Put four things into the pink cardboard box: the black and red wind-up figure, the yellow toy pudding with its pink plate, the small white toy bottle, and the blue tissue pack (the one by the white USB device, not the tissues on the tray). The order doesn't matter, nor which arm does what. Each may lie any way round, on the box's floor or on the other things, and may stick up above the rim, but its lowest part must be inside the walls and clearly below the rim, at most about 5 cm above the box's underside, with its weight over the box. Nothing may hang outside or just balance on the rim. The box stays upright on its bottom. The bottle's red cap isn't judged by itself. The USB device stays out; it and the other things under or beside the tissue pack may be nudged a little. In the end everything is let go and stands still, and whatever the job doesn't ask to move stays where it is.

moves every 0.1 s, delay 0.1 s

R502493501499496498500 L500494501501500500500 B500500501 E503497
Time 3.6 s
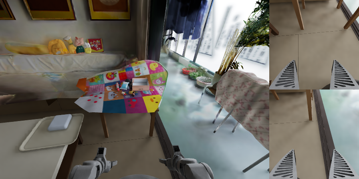C532 R559713348497585552600501505119e552610229 L449715346502586550600498500119e437610227 E500533

R505485502497493496500 L499487502502500500500
R509473505495487492500 L499478502504500500500
R512465508494483490500 L498473502505500500500
R517460510494481490500 L497467502506500500500
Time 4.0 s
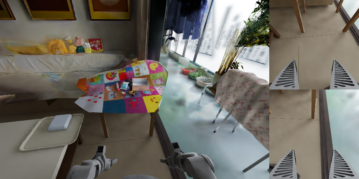C532 R559707347496589546598495518119e559610232 L449708348502584554600498500119e437609224 E500533

R519458510494480489500 L497463502506499501500
R521459511496479491500 L497462502507499501500
R516472510497489493500 L498478500504500500500
R516472508495489492500e479503516 L498477501504500500500
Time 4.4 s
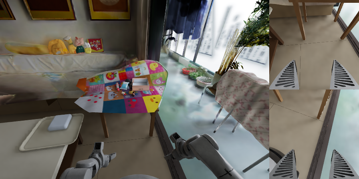C532 R567691351497592540588484545119e577610242 L449694349501578562600499500119e437608217 E500533

R505468502490484493500e488501526 L497467505506500501500
R506456502488477492500e520492540 L496461504507500501500
R512445504487473490500e553478549 L496461503507500501500
R520439506487470489500e578460556 L496461503507499501500
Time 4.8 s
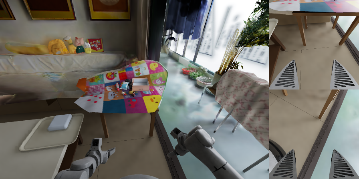C532 R566683351494595530576484563119e584605250 L448678352501572570600499500119e437607212 E500533

R529438509489471488500e587443562 L495461503507499501500
R537440517493477489500e575433557 L496461504507500501500
R532445520496480492500 L496460505507500501500
R526447523497479494500 L495460505507499501500
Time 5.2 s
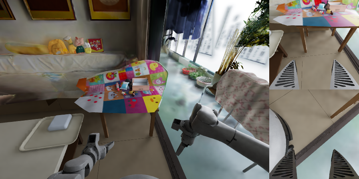C532 R573665351497599513546490588119e608586269 L447662354500564576600500500119e437605208 E500533

R520451517496478496500 L495460505507499501500
R520449519496479496500 L495461504507499500500
R520450518496480497500 L496464504507500500500
R518446524498480499500 L497467504506500500500
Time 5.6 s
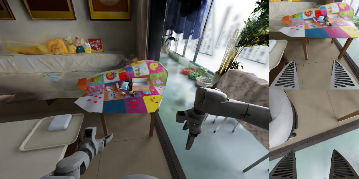C532 R578651351499600500515500599119e618565279 L446647356499557582600500501119e437604205 E500533

R514453523500484500500 L498474503505500501500
R510461522501489500500 L499481502503500501500
R505476514501494500500 L499490501
R502485511 L499497500
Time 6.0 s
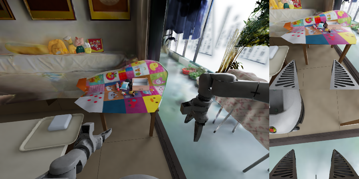C532 R582639357500600498498502600119e622550284 L446639357499552585600500501119e437603204 E500533

R500496503
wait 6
B505499504
B510498508
B514497511
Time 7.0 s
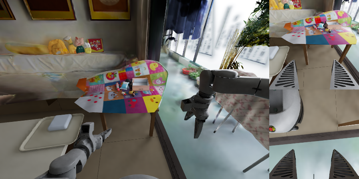C532 R582638358499600498497502600119e622549286 L445639357498553585600501501119e437603204 E500533

B518496513
B520495514
B521495514
B521495514
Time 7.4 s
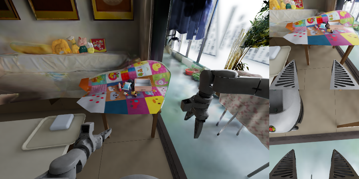C532 R582634360499600498497502600119e622544287 L445634358498553585600501502119e438599205 E500533

B521495514
B521495514
B521495514
B521495514
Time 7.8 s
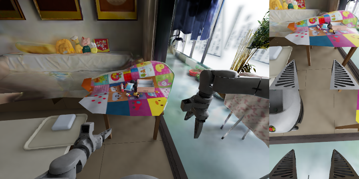C532 R584635357499600498497502600119e624546284 L447636357499553585600501501119e439600204 E500533

B522495513
B522494513
B522494513
B521494514
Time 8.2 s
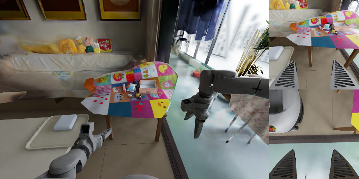C532 R584637360499600498496502600119e625548288 L447638358497553585600501503119e441602204 E500533

B521494514
B521495514
B521495514
B521495514
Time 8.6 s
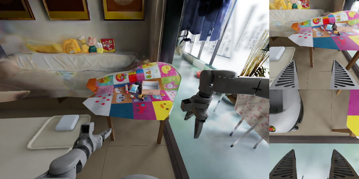C532 R587635359499600498497502600119e627545286 L450635359498553585600501502119e442600205 E500533

B521495514
B521494514
B521494513
B521494513
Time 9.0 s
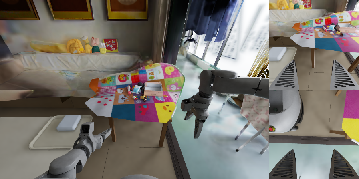C532 R585637362499600498496502600119e626548290 L448638360497553585600501503119e442603206 E500533

B521495514
B521495514
B521495514
B521495514
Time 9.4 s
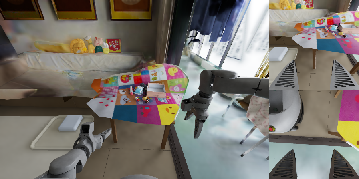C532 R583634361499600498497502600119e623545288 L446635360498553585600501502119e438599206 E500533

B521494514
B521494514
B521494513
B521494513
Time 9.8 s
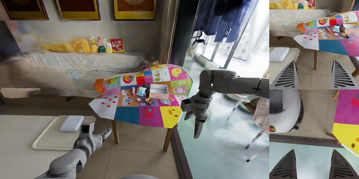C532 R584637359499600498496502600119e624548287 L447638358498553585600501502119e440602204 E500533

B521495514
B521495514
B521495514
B521495514
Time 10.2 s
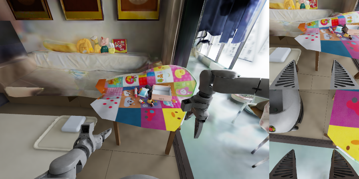C532 R582640359499600498496502600119e623551286 L445641357498553585600501502119e439606203 E500533

B521495514
B521495514
B521495513
B521496513
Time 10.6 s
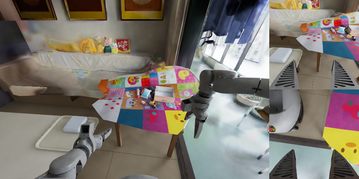C532 R585634361499600498496502600119e625545288 L448635359498553585600501502119e441600206 E500533

B522496513
B522496514
B522496514
B522497514
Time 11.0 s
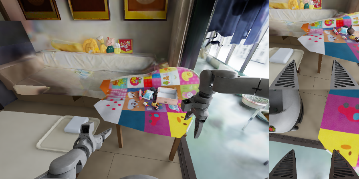C532 R584638361499600498496502600119e625549289 L447639359497553585600501503119e441603205 E500533

B522497514
B522498514
B522498514
B522498514
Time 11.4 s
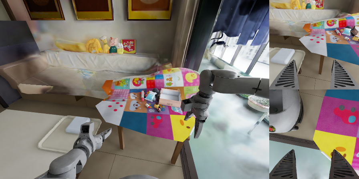C532 R585633362499600498496502600119e626544289 L448634361498553585600501502119e441598207 E500533

B521497514
B521497514
B521497514
B522498513
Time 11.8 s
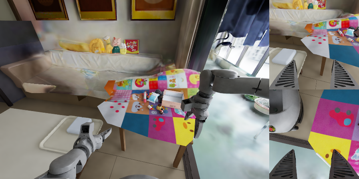C532 R584637359499600498497502600119e624547286 L447638357498553585600501502119e439602204 E500533

B522498513
B522498513
B522497514
B522497514
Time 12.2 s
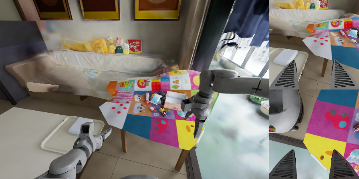C531 R586636363499600498495502600119e627547290 L449637360497553585600501503119e444602206 E500533

B522497514
B522497514
B522498514
B522498513
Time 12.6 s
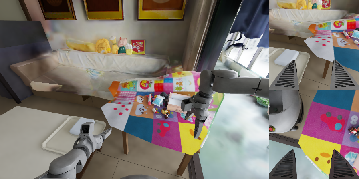C532 R585638361499600498497502600119e625548288 L448638360498553585600501502119e440603206 E500533

B522498513
B522498513
B522497514
B522497514
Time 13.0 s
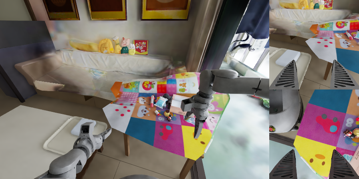C532 R584637361499600498497502600119e624547288 L447638360498553585600501502119e439602207 E500533

B522497514
B522497514
B522497514
B522497514
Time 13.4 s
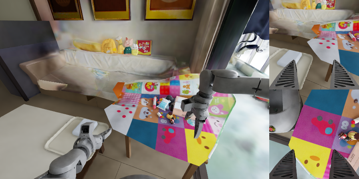C532 R584638361499600498496502600119e624548289 L446638359497553585600501503119e440603205 E500533

B522498514
B522498514
B522498514
B522497513
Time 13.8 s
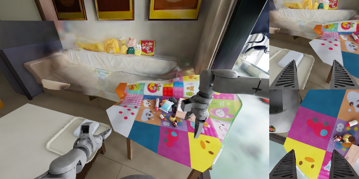C532 R586637362499600498497502600119e625547289 L448637362499553585600501501119e440602208 E500533

B522497513
B522497513
B522497514
B522497514
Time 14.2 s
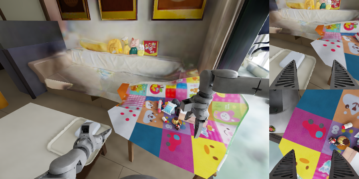C533 R586639361499600498496502600119e626550289 L449640359497553585600501503119e443604205 E500533

B522497514
B522497514
B522497514
B522497514
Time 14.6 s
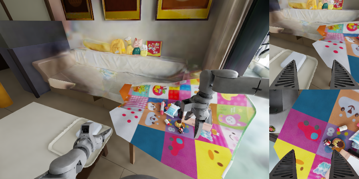C533 R584636359499600498497502600119e625547286 L447637357498553585600501502119e440601204 E500533

B522498514
B522498514
B522497513
B522497513
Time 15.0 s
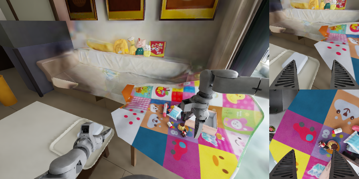C532 R585637362499600498496502600119e626547290 L448637360497553585600501503119e442602206 E500533

B522497513
B522497514
B522497514
B522497514
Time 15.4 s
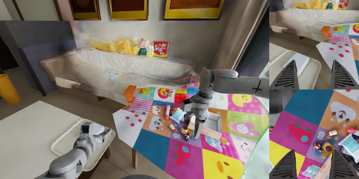C532 R583641356499600498497502600119e623552283 L446642355498553585600501502119e439607202 E500533

B522497514
B522497514
B522497514
B522497514
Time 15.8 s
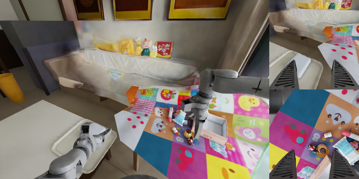C532 R584637362499600498496502600119e624548289 L447638360498553585600501502119e440602206 E500533

B522497514
B522497513
B522497513
B522497513
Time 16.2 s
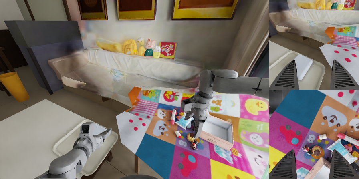C532 R585637360499600498497502600119e624548287 L448638359498553585600501501119e439602205 E500533

B522497514
B522497514
B517498510
B512499506
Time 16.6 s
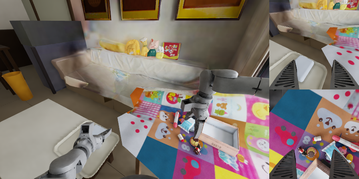C532 R583639361499600498497502600119e623550287 L446640360498553585600501502119e438604206 E500533

B507500503
hold
hold
hold
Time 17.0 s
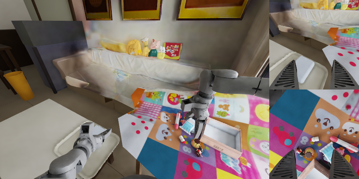C532 R586638357499600498498502600119e625548283 L448639357499553585600501501119e439603204 E500533

hold
R503501495500494500460
R506503490500488500460
R511512482500479499460
R515522476499473499481e512494475
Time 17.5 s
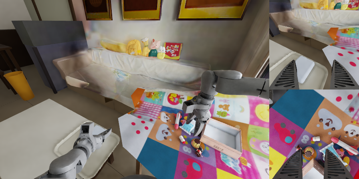C532 R588639354500600499482501598066e627548279 L448639357499553585600501501119e439603204 E500533

R516532472499471500490e511496474
R516527483502470501500
R516531479501470500500
R516536473499471500500
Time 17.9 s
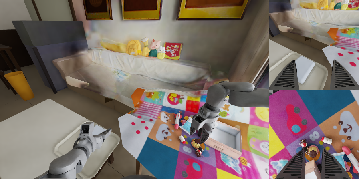C532 R595652345501600500442501582055e631548271 L449638357499553585600501501119e439603204 E500533

R512527477498477500500
R509518481498483500500
R504509490499491501500
R502505494
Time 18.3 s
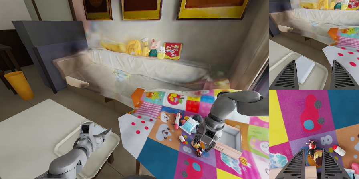C532 R598659339501600498424502564055e632549267 L449638357499553585600501501119e439603204 E500533

R501503497
R500502498
R500502498
R500502498
R500502498
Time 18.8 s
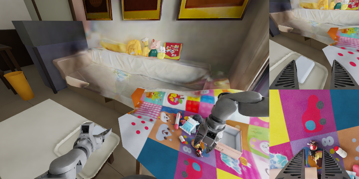C532 R598659338501600498424502564055e632549267 L449638357499553585600501501119e439603204 E500533

hold
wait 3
R500504500
R500508499
R501512499501501499500
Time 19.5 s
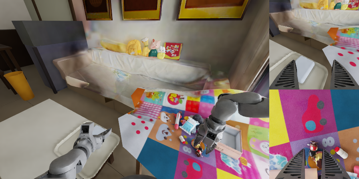C532 R598661338501600498423502564055e632549267 L449638357499553585600501501119e439603204 E500533

R501514500
R499514499
R499513500
R500509501
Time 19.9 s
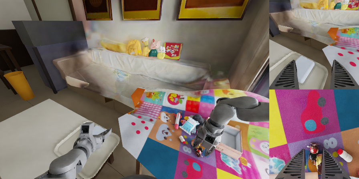C532 R599666338502600499424502565055e631550267 L449638357499553585600501501119e439603204 E500533

R500505501
R501503501500500500460
R501501501500500500460
R500500500500500500463
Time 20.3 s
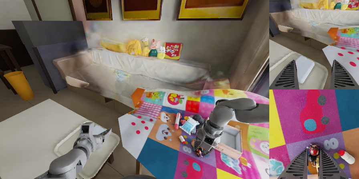C532 R599668338502600499424502565029e631551267 L449638357499553585600501501119e439603204 E500533

R499500500500500500472e500496503
R499500500500500500472e500496503
R500499502500500500472
hold
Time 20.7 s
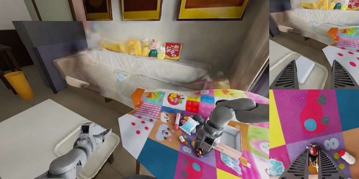C532 R598668341502600499423502564029e631550271 L447639359498552585600501502119e440603205 E500533

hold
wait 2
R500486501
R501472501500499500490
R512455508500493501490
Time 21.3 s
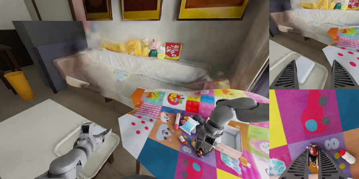C532 R598666340502600498423503564029e631549271 L447639359498553585600501502119e440603205 E500533

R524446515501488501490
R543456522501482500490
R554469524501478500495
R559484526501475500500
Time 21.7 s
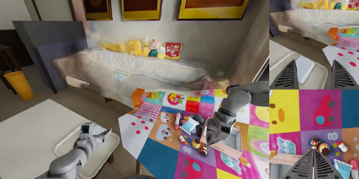C532 R614649346502600498410503543000e631546273 L447639359498553585600501502119e440603205 E500533

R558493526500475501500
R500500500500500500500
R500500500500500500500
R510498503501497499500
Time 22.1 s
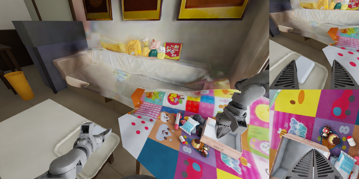C532 R626648349503600501404503528000e629545277 L449638358499553585600501501119e439603204 E500533

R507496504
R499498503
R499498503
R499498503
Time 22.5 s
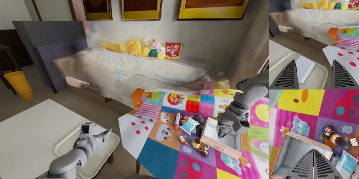C532 R628647349503600501404503527000e629545277 L449638358499553585600501501119e439603204 E500533

R499499502
R500499501
R489499501500497500540
R477499501500493500540
R460499503499488501540
R449500504499484501528
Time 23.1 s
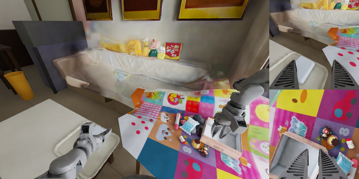C532 R620647350502600500402502518044e628545278 L449638358499553585600501501119e439603204 E500533

R447509502499484501518
R451518501499485500508
R468526499499490500500
R482529498499494500500
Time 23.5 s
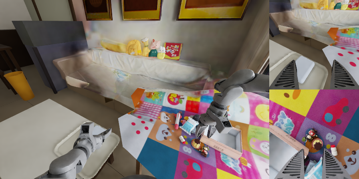C532 R602652351502600500400502499061e626546283 L448638358499553585600501501119e439603204 E500533

R494519497
R498508498
R501502500
hold
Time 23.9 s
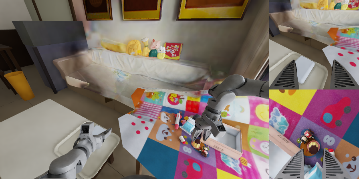C532 R600656350502600500400502496062e624549284 L449638358499553585600501501119e439603204 E500533

hold
R501506500
R501511500
R500516500
R500519500
R500519499
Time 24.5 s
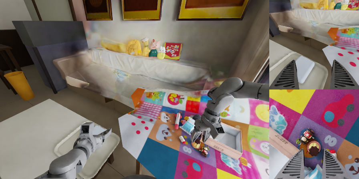C532 R601662351502600500400502497062e624550285 L449638358499553585600501501119e439603204 E500533

R499517499
R499512499
R500508499
R501504499
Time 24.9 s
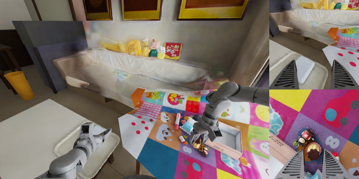C532 R600666351502600500400502497062e623552285 L449638358499553585600501501119e439603204 E500533

R500502499
hold
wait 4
R501501499500501500460
R501501499500501500460
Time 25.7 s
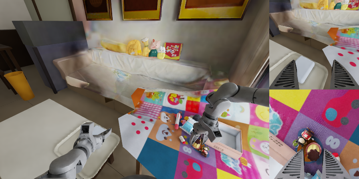C532 R600667351502600500400502497043e623552285 L449638358499553585600501501119e439603204 E500533

R500501499500500500460
R500501499500500500463
R500501499500500500463
R500501499500500500463
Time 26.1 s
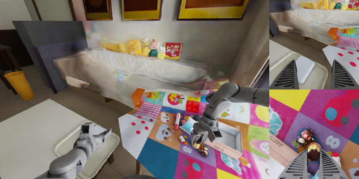C532 R600667351502600500400502497038e623552285 L449638358499553585600501501119e439603204 E500533

R501487499
R501473499500502500490
R510452504500508500490
R519440506501512500490
R538447510502521500490
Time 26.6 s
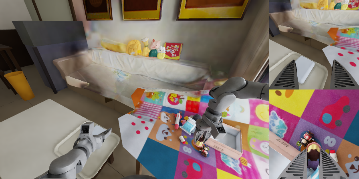C532 R603652349501600498400502507038e626548282 L449638358499553585600501501119e439603204 E500533

R551460510502529500490
R560482511501533499490
R560497511501533499490
R548509508501527499490
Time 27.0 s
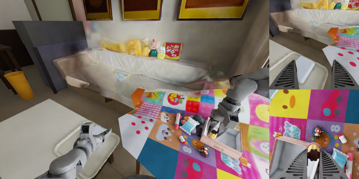C532 R624644352501600498412501547038e628544278 L449638358499553585600501501119e439603204 E500533

R536515504501520499490
R517511502500510500490
R505503501500504501490
R499499502
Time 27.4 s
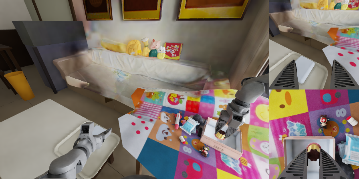C532 R633647353501600498422502562038e628545278 L449638358499553585600501501119e439603204 E500533

hold
hold
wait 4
R499509502
R498518502500499499490
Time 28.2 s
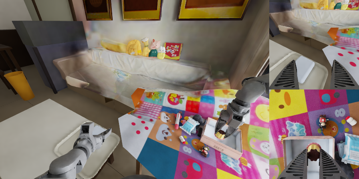C532 R632648354500600499422501562038e628546278 L449638358499553585600501501119e439603204 E500533

R499527501
R499531500
R501531498
R502529498
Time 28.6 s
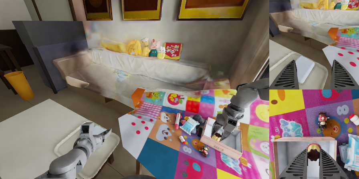C532 R631659355501600499421501562038e626549281 L449638358499553585600501501119e439603204 E500533

R502521498
R502514498
R503507499500500499515
R503503500500500499515
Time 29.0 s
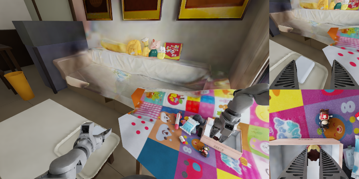C532 R631665354501600499421501562038e625551282 L449638358499553585600501501119e439603204 E500533

R502501500500500499514
R502501499
R502501499
R503501499
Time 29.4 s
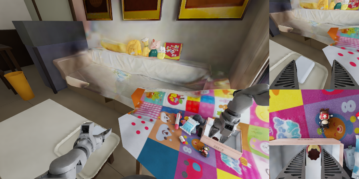C532 R631665354501600499421501562051e625552282 L449638358499553585600501501119e439603204 E500533

R502501499
hold
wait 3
R500489500
R500477500
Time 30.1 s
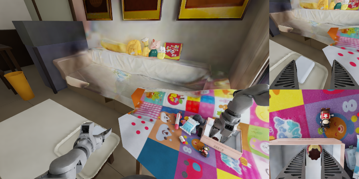C532 R632665354502600498421503562051e625551281 L449638358499553585600501501119e439603204 E500533

R490462499
R482453496
R470464490502501501505
R461480484502502501505
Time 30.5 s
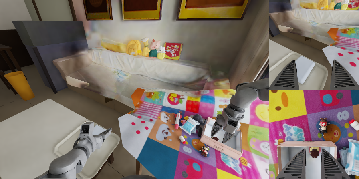C532 R626651349502600497421503562053e629547274 L449638358499553585600501501119e439603204 E500533

R457504480
R459521479501502501500
R470527483
R480525488
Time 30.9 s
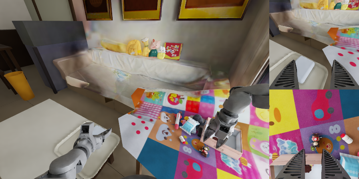C532 R611656341502600498423502563055e632546267 L449638358499553585600501501119e439603204 E500533

R491514495
R495505499
R498500502
R498500502
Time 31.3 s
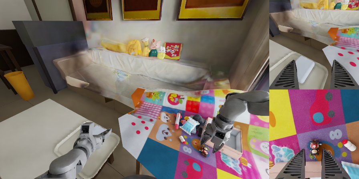C532 R609660339502600498423502564055e632547266 L449638358499553585600501501119e439603204 E500533

R498500502
R498500502
hold
hold
hold
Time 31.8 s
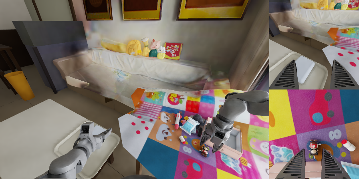C532 R608660340501600499423502564055e632547266 L449638358499553585600501501119e439603204 E500533

hold
R500504500
R500508500
R501512499
R501515498499499500500
R501515498
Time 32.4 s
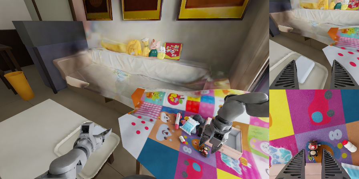C532 R608664340501600499423501563055e632548267 L449638358499553585600501501119e439603204 E500533

R500513498
R500509498
R501506498
R501504499500500500460
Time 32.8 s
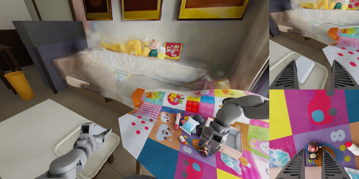C532 R608667340501600498422502563055e631549268 L449638358499553585600501501119e439603204 E500533

R501502499500500500460
R502501499500500499463
R502501499500500499473
R500501498500500500473
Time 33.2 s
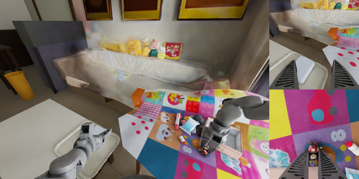C532 R608668340501600499422502563028e631549268 L449638358499553585600501501119e439603204 E500533

R500501498499500500473
R500501498
R500501498
R500501498
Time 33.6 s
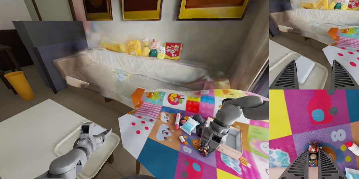C532 R608668340501600499422502563028e631549268 L449638358499553585600501501119e439603204 E500533

R500501498
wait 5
R500488498
R500476498
R502460503501502500490
R505451507502504500490
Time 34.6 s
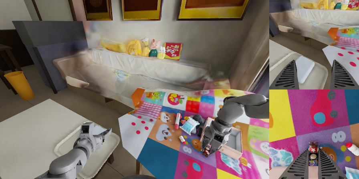C532 R609661338501600497423503564028e632547266 L449638358499553585600501501119e439603204 E500533

R524456510502514500490
R541464511502523500490
R554476513502530499490
R559474526505533499490
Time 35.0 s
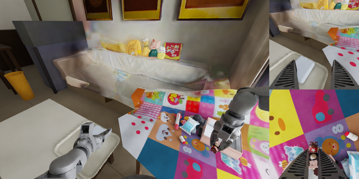C532 R621652335501600492441507581028e633543262 L449638358499553585600501501119e439603204 E500533

R561477535507533499490
R558492522503531499490
R544503510501524499490
R534506507500518499490
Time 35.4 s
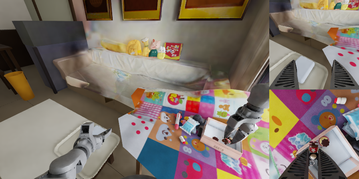C532 R643648344500600498480502598028e633540263 L449638358499553585600501501119e439603204 E500533

R517503505500510500490
R506500504501503500490
R500499503
R499498503
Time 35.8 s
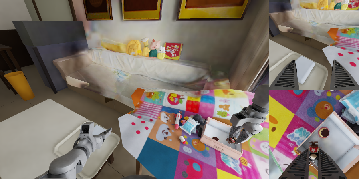C532 R647649344500600498488502599028e633540265 L449638358499553585600501501119e439603204 E500533

R499498503
R499498503
R499499502
R499499502
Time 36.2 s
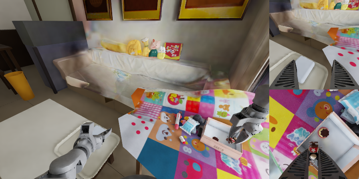C532 R647649345500600498488502599028e633541265 L449638358499553585600501501119e439603204 E500533

hold
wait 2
R500509502
R500518502
R500528499
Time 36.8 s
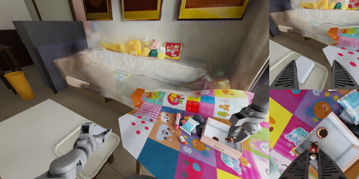C532 R647651347500600500488500599028e632541266 L449638358499553585600501501119e439603204 E500533

R500533496
R501533495
R501530494
R501522494e497501511
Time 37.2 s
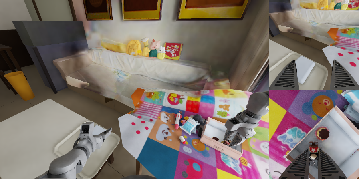C532 R646662347499600500488500599028e631543270 L449638358499553585600501501119e439603204 E500533

R501516494e497499509
R501502504500500499515
R500500503500500499515
R501500500500501500514
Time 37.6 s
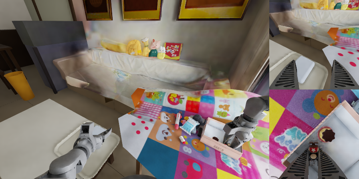C532 R646666346500600498487502599038e630543272 L449638358499553585600501501119e439603204 E500533

hold
hold
hold
hold
hold
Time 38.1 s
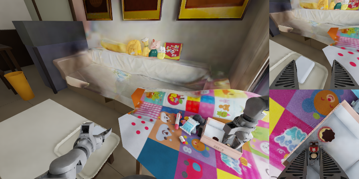C532 R646666346500600498488502599041e631543272 L449638358499553585600501501119e439603204 E500533

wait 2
R501487500
R500475500
R497463502500502499500
R494457503500504499500
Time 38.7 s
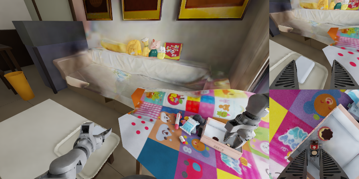C532 R646658345500600497489503599041e632541270 L449638358499553585600501501119e439603204 E500533

R476462508501515500500
R461469512501525500500
R451480513501530500509
R450488512501531500509
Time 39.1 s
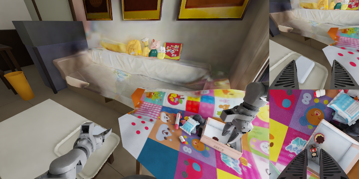C532 R633647348499600498520502598045e632537269 L449638358499553585600501501119e439603204 E500533

R450496511500530499505e493486528
R452500510499530498500e489489536
R454503511499530497500
R453511505498530498500
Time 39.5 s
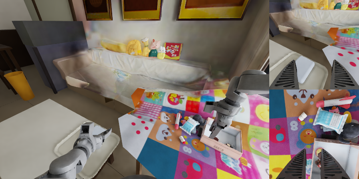C532 R611644355497600501561501579049e628535279 L449638358499553585600501501119e439603204 E500533

R455522498497529498500
R457526498497530498500
R456533496496531498500
R450536499496534499500e475521528
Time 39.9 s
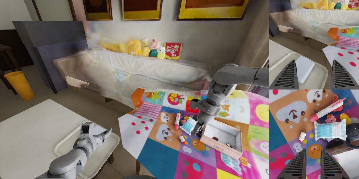C532 R595650358497600502586501552049e621541291 L449638358499553585600501501119e439603204 E500533

R453535501497531499500e478515524
R458533506498529498500e480513520
R474523505499520498500e486510513
R490512502499509498500
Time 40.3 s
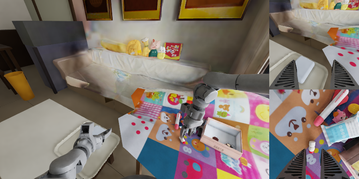C532 R581659359498600500597502523049e616545297 L449638358499553585600501501119e439603204 E500533

R499505499
R500503498
R500503497
R500503496
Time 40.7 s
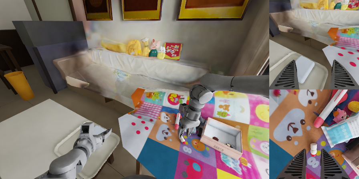C532 R581660359498600500598502521049e614546298 L449638358499553585600501501119e439603204 E500533

R500503496
R500502497
R500501498
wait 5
R500504501500501500500
R501508501501502500500
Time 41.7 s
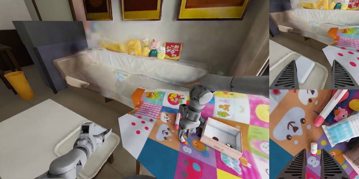C532 R580661358498600499598502522049e614547298 L449638358499553585600501501119e439603204 E500533

R501512503
R501513502
R499513502
R499512502
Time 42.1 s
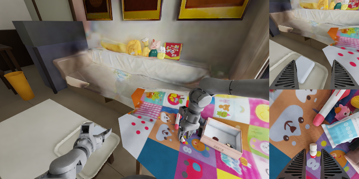C532 R581666358499600500598501521049e614549298 L449638358499553585600501501119e439603204 E500533

R499508502
R499505502
R499503502
R499501502
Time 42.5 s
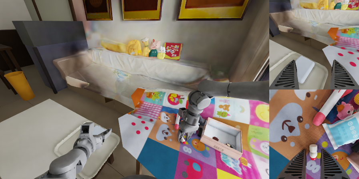C532 R581668358499600500598501520049e613550298 L449638358499553585600501501119e439603204 E500533

R499500503
R499500503
R499500503
R500500502
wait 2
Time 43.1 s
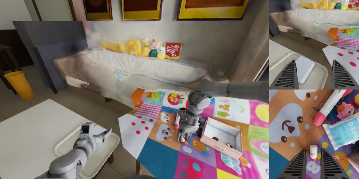C532 R581668358498600500598502520049e613550298 L449638358499553585600501501119e439603204 E500533

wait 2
R500500501500501500460
R500500501500501500460
R500500500500500500470
R500500499500500500481
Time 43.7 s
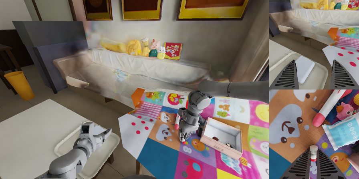C532 R581668359498600500598502519020e613550298 L449638358499553585600501501119e439603204 E500533

R500500499500500500481
R499500500500500500481
R501488500500499500490
R503477500500497500490
R518463505500492500490
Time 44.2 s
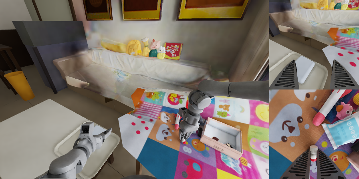C532 R582665358498600500598502521020e614548297 L449638358499553585600501501119e439603204 E500533

R531455509500487500490
R544458511501483500490
R551466510500480500490
R556475508499477501490e513473489
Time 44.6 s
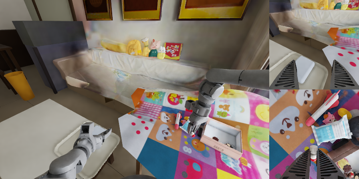C532 R597652362499600500591500542020e617542296 L449638358499553585600501501119e439603204 E500533

R563478509499474501490e515470486
R569479515500471501490e515474483
R572480515500468501490e513483483
R562488510499473501490e509493487
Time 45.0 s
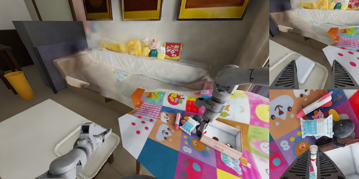C532 R618649365499600500575501566020e621537292 L449638358499553585600501501119e439603204 E500533

R545497505499480501490
R520500504500492501490
R504500502
hold
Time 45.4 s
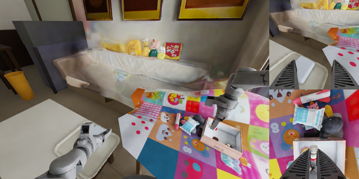C532 R629648367499600499563502578020e623536290 L449638358499553585600501501119e439603204 E500533

hold
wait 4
R500509500
R500518500501499500490
R499527501
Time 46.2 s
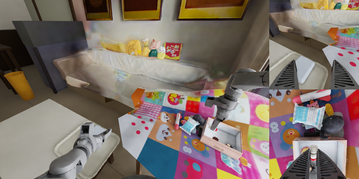C532 R629650367499600498562502578020e622537290 L449638358499553585600501501119e439603204 E500533

R499531501
R499531500
R499529500
R499521500
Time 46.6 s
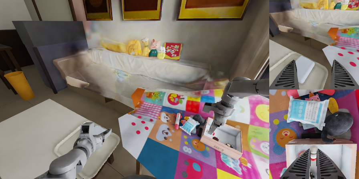C532 R629663367499600499562502578020e620543292 L449638358499553585600501501119e439603204 E500533

R499513500
R499506502500499500514
R499502503500499500514
R498500502500500500513
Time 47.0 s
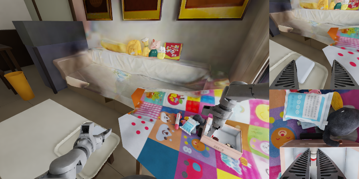C532 R629666367499600499561502579029e619546293 L449638358499553585600501501119e439603204 E500533

hold
hold
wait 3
R500487500
R500473500
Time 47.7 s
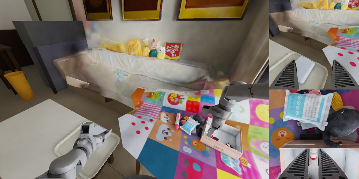C532 R629665367499600498561502579032e620544292 L449638358499553585600501501119e439603204 E500533

R502456502501499500500
R501448503501497500500
R495456510503488498540
R489468515505480497540
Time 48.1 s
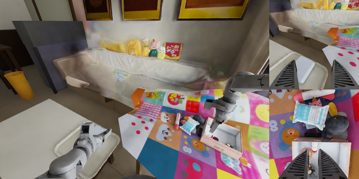C532 R629649367501600499555500583049e623537289 L449638358499553585600501501119e439603204 E500533

R480480517505473496540
R478487519504469495532
R477493520503468494522e500499500
R477496519503468494508e499501501
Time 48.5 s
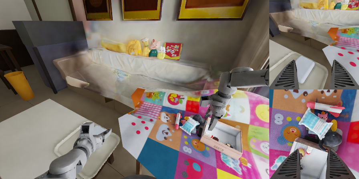C532 R621643375507599508517491598098e624532288 L449638358499553585600501501119e439603204 E500533

R477506513502468493500
R478509513501468492500
R476509517501469492500
R478511517501469491500
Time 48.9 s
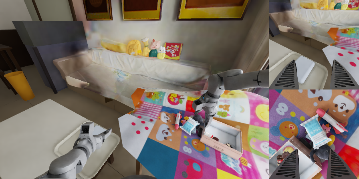C532 R613645382513598515472489595099e622532291 L449638358499553585600501501119e439603204 E500533

R483514511500475492500
R486514507499481494500
R494509503499491496500
R500505500499497498500
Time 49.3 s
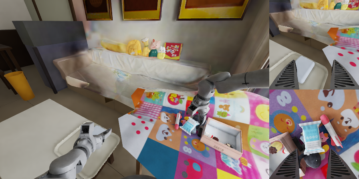C532 R606650386517597519447492584099e619532294 L449638358499553585600501501119e439603204 E500533

R503502499e501505498
R504501499e502505497
R503503496
R502502497
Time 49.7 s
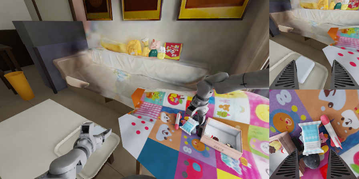C532 R607650386518597519447493584099e619533295 L449638358499553585600501501119e439603204 E500533

hold
hold
hold
hold
hold
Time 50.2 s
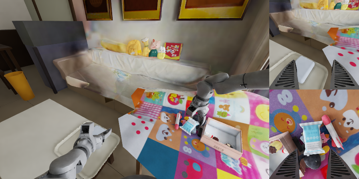C532 R607650386518597519446493584099e619534295 L449638358499553585600501501119e439603204 E500533

R502506501
R503512502
R503517504
R503520505
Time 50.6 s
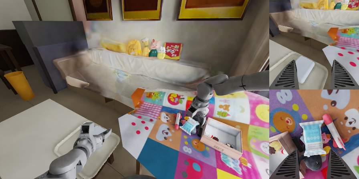C532 R608654386518597519447493584099e618536296 L449638358499553585600501501119e439603204 E500533

R502520505
R501519504
R500514503
R500509501
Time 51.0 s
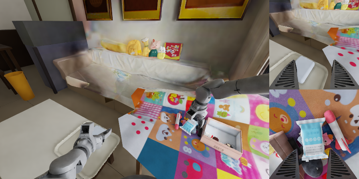C532 R610661387518596519446494584099e616539298 L449638358499553585600501501119e439603204 E500533

R499504502500501501460
R498502502500501501460
R498500501501500501460
R498500501501500501460
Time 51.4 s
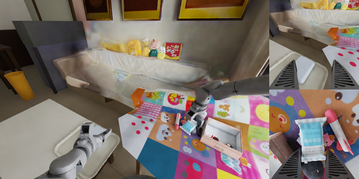C532 R610662387518597519447493584083e615540298 L449638358499553585600501501119e439603204 E500533

R499499502500500500460
R500498503
hold
hold
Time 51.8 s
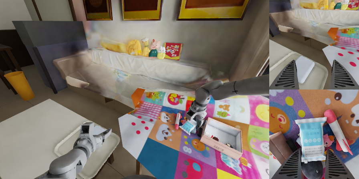C532 R610662388518597519447493584083e615540298 L449638358499553585600501501119e439603204 E500533

hold
R500489500
R500478499500501501490
R508464496501509503490
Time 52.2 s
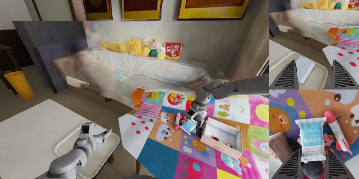C532 R609658388517597518447493585083e617538296 L449638358499553585600501501119e439603204 E500533

R517457491501517505490
R527463489502524506490
R530472488502527507490
R533482484501528507490
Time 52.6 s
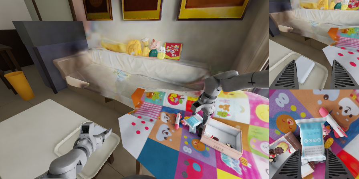C532 R618645382514598514475490596083e622534290 L449638358499553585600501501119e439603204 E500533

R533487483501529507490e511505481
R533493482501529507490e509507484
R534502477499529507490
R536504478498529506490
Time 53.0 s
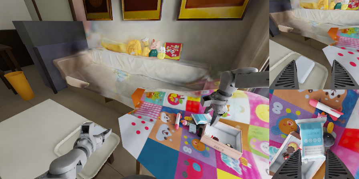C532 R630642375508599510516488598082e626535284 L449638358499553585600501501119e439603204 E500533

R536505480498530505490
R535509479498530504490
R535511479497529504490
R535515479497529504490
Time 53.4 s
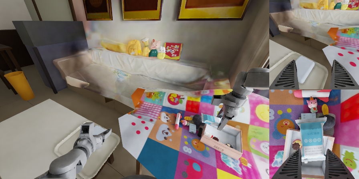C532 R642644368503600506555494583082e627538283 L449638358499553585600501501119e439603204 E500533

R533518479497528504490
R527518483497522502490
R522516487497516501490
R511510493498508500490
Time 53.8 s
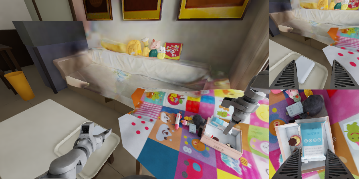C532 R652650363499600502578499562082e625542285 L449638358499553585600501501119e439603204 E500533

R504505495499503499490
R500501498
hold
hold
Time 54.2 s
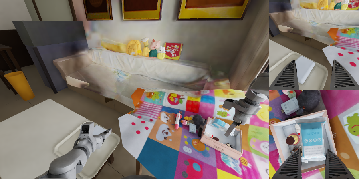C532 R653651361500600501580500560082e624543286 L449638358499553585600501501119e439603204 E500533

R501499502
hold
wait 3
R500508501
R500517502
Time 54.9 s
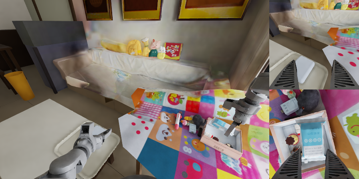C532 R654651362500600502580499560082e624543286 L449638358499553585600501501119e439603204 E500533

R499528500
R499532499
R499532497
R499530496
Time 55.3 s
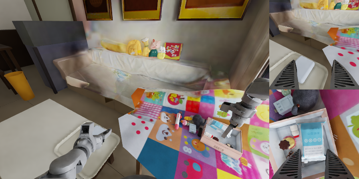C532 R654661364500600502580499559082e621549289 L449638358499553585600501501119e439603204 E500533

R499523495
R499516495
R499509497500499500514
R499505498500499500513
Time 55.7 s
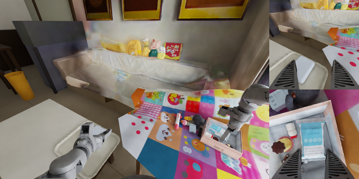C532 R654667363500600502580498560082e619553290 L449638358499553585600501501119e439603204 E500533

R498503498499499500512
R498503498
R498503497
R499503496
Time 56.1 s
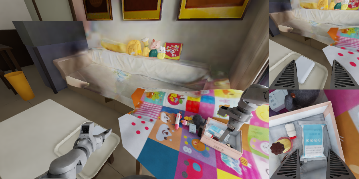C532 R654667363501600502580498560093e619553290 L449638358499553585600501501119e439603204 E500533

R499502497
R499502498
hold
hold
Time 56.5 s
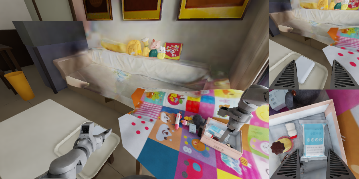C532 R653667363500600502580499560093e619553290 L449638358499553585600501501119e439603204 E500533

hold
hold
R499489498
R498479497
R493461496501501501500
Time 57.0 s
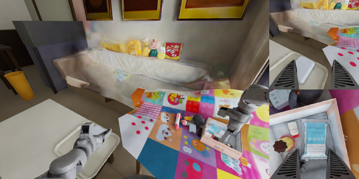C532 R652665361500600500579500561093e621549288 L449638358499553585600501501119e439603204 E500533

R488450493
R484445491501501502500
R482445490
R486456492500501501500
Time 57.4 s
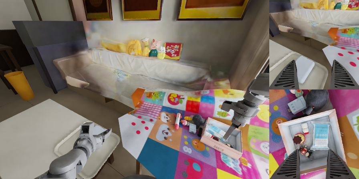C532 R648649356499600499579501561093e627541281 L449639358499553585600501501119e439603204 E500533

R488466495
R494482499
R498492502
R500497501
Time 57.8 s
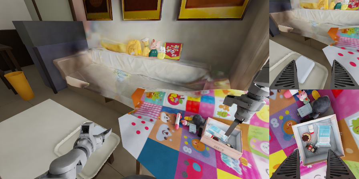C532 R644639354498600499580502561093e630536277 L449638358499553585600501501119e439603204 E500533

R500498501
R500498501
R501498501
hold
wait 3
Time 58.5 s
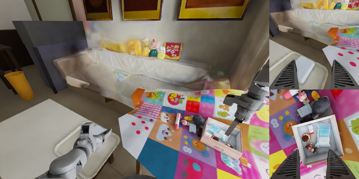C532 R644638354498600499580502560093e630536277 L449638358499553585600501501119e439603204 E500533

hold
hold
hold
hold
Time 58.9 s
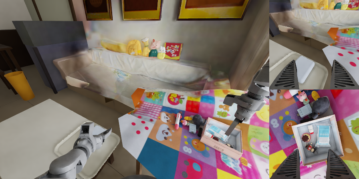C532 R644638354498600499580502560093e630536277 L449638358499553585600501501119e439603204 E500533

hold
hold
hold
hold
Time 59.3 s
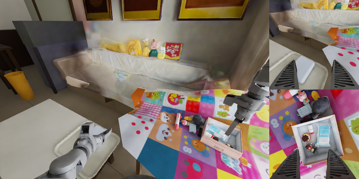C532 R644638354498600499580502560093e630536277 L449638358499553585600501501119e439603204 E500533

hold
hold
hold
hold
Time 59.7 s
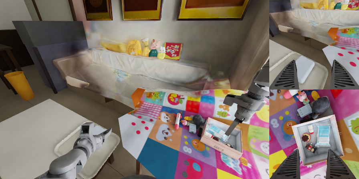C532 R644638354498600499580502560093e630536277 L449638358499553585600501501119e439603204 E500533

done
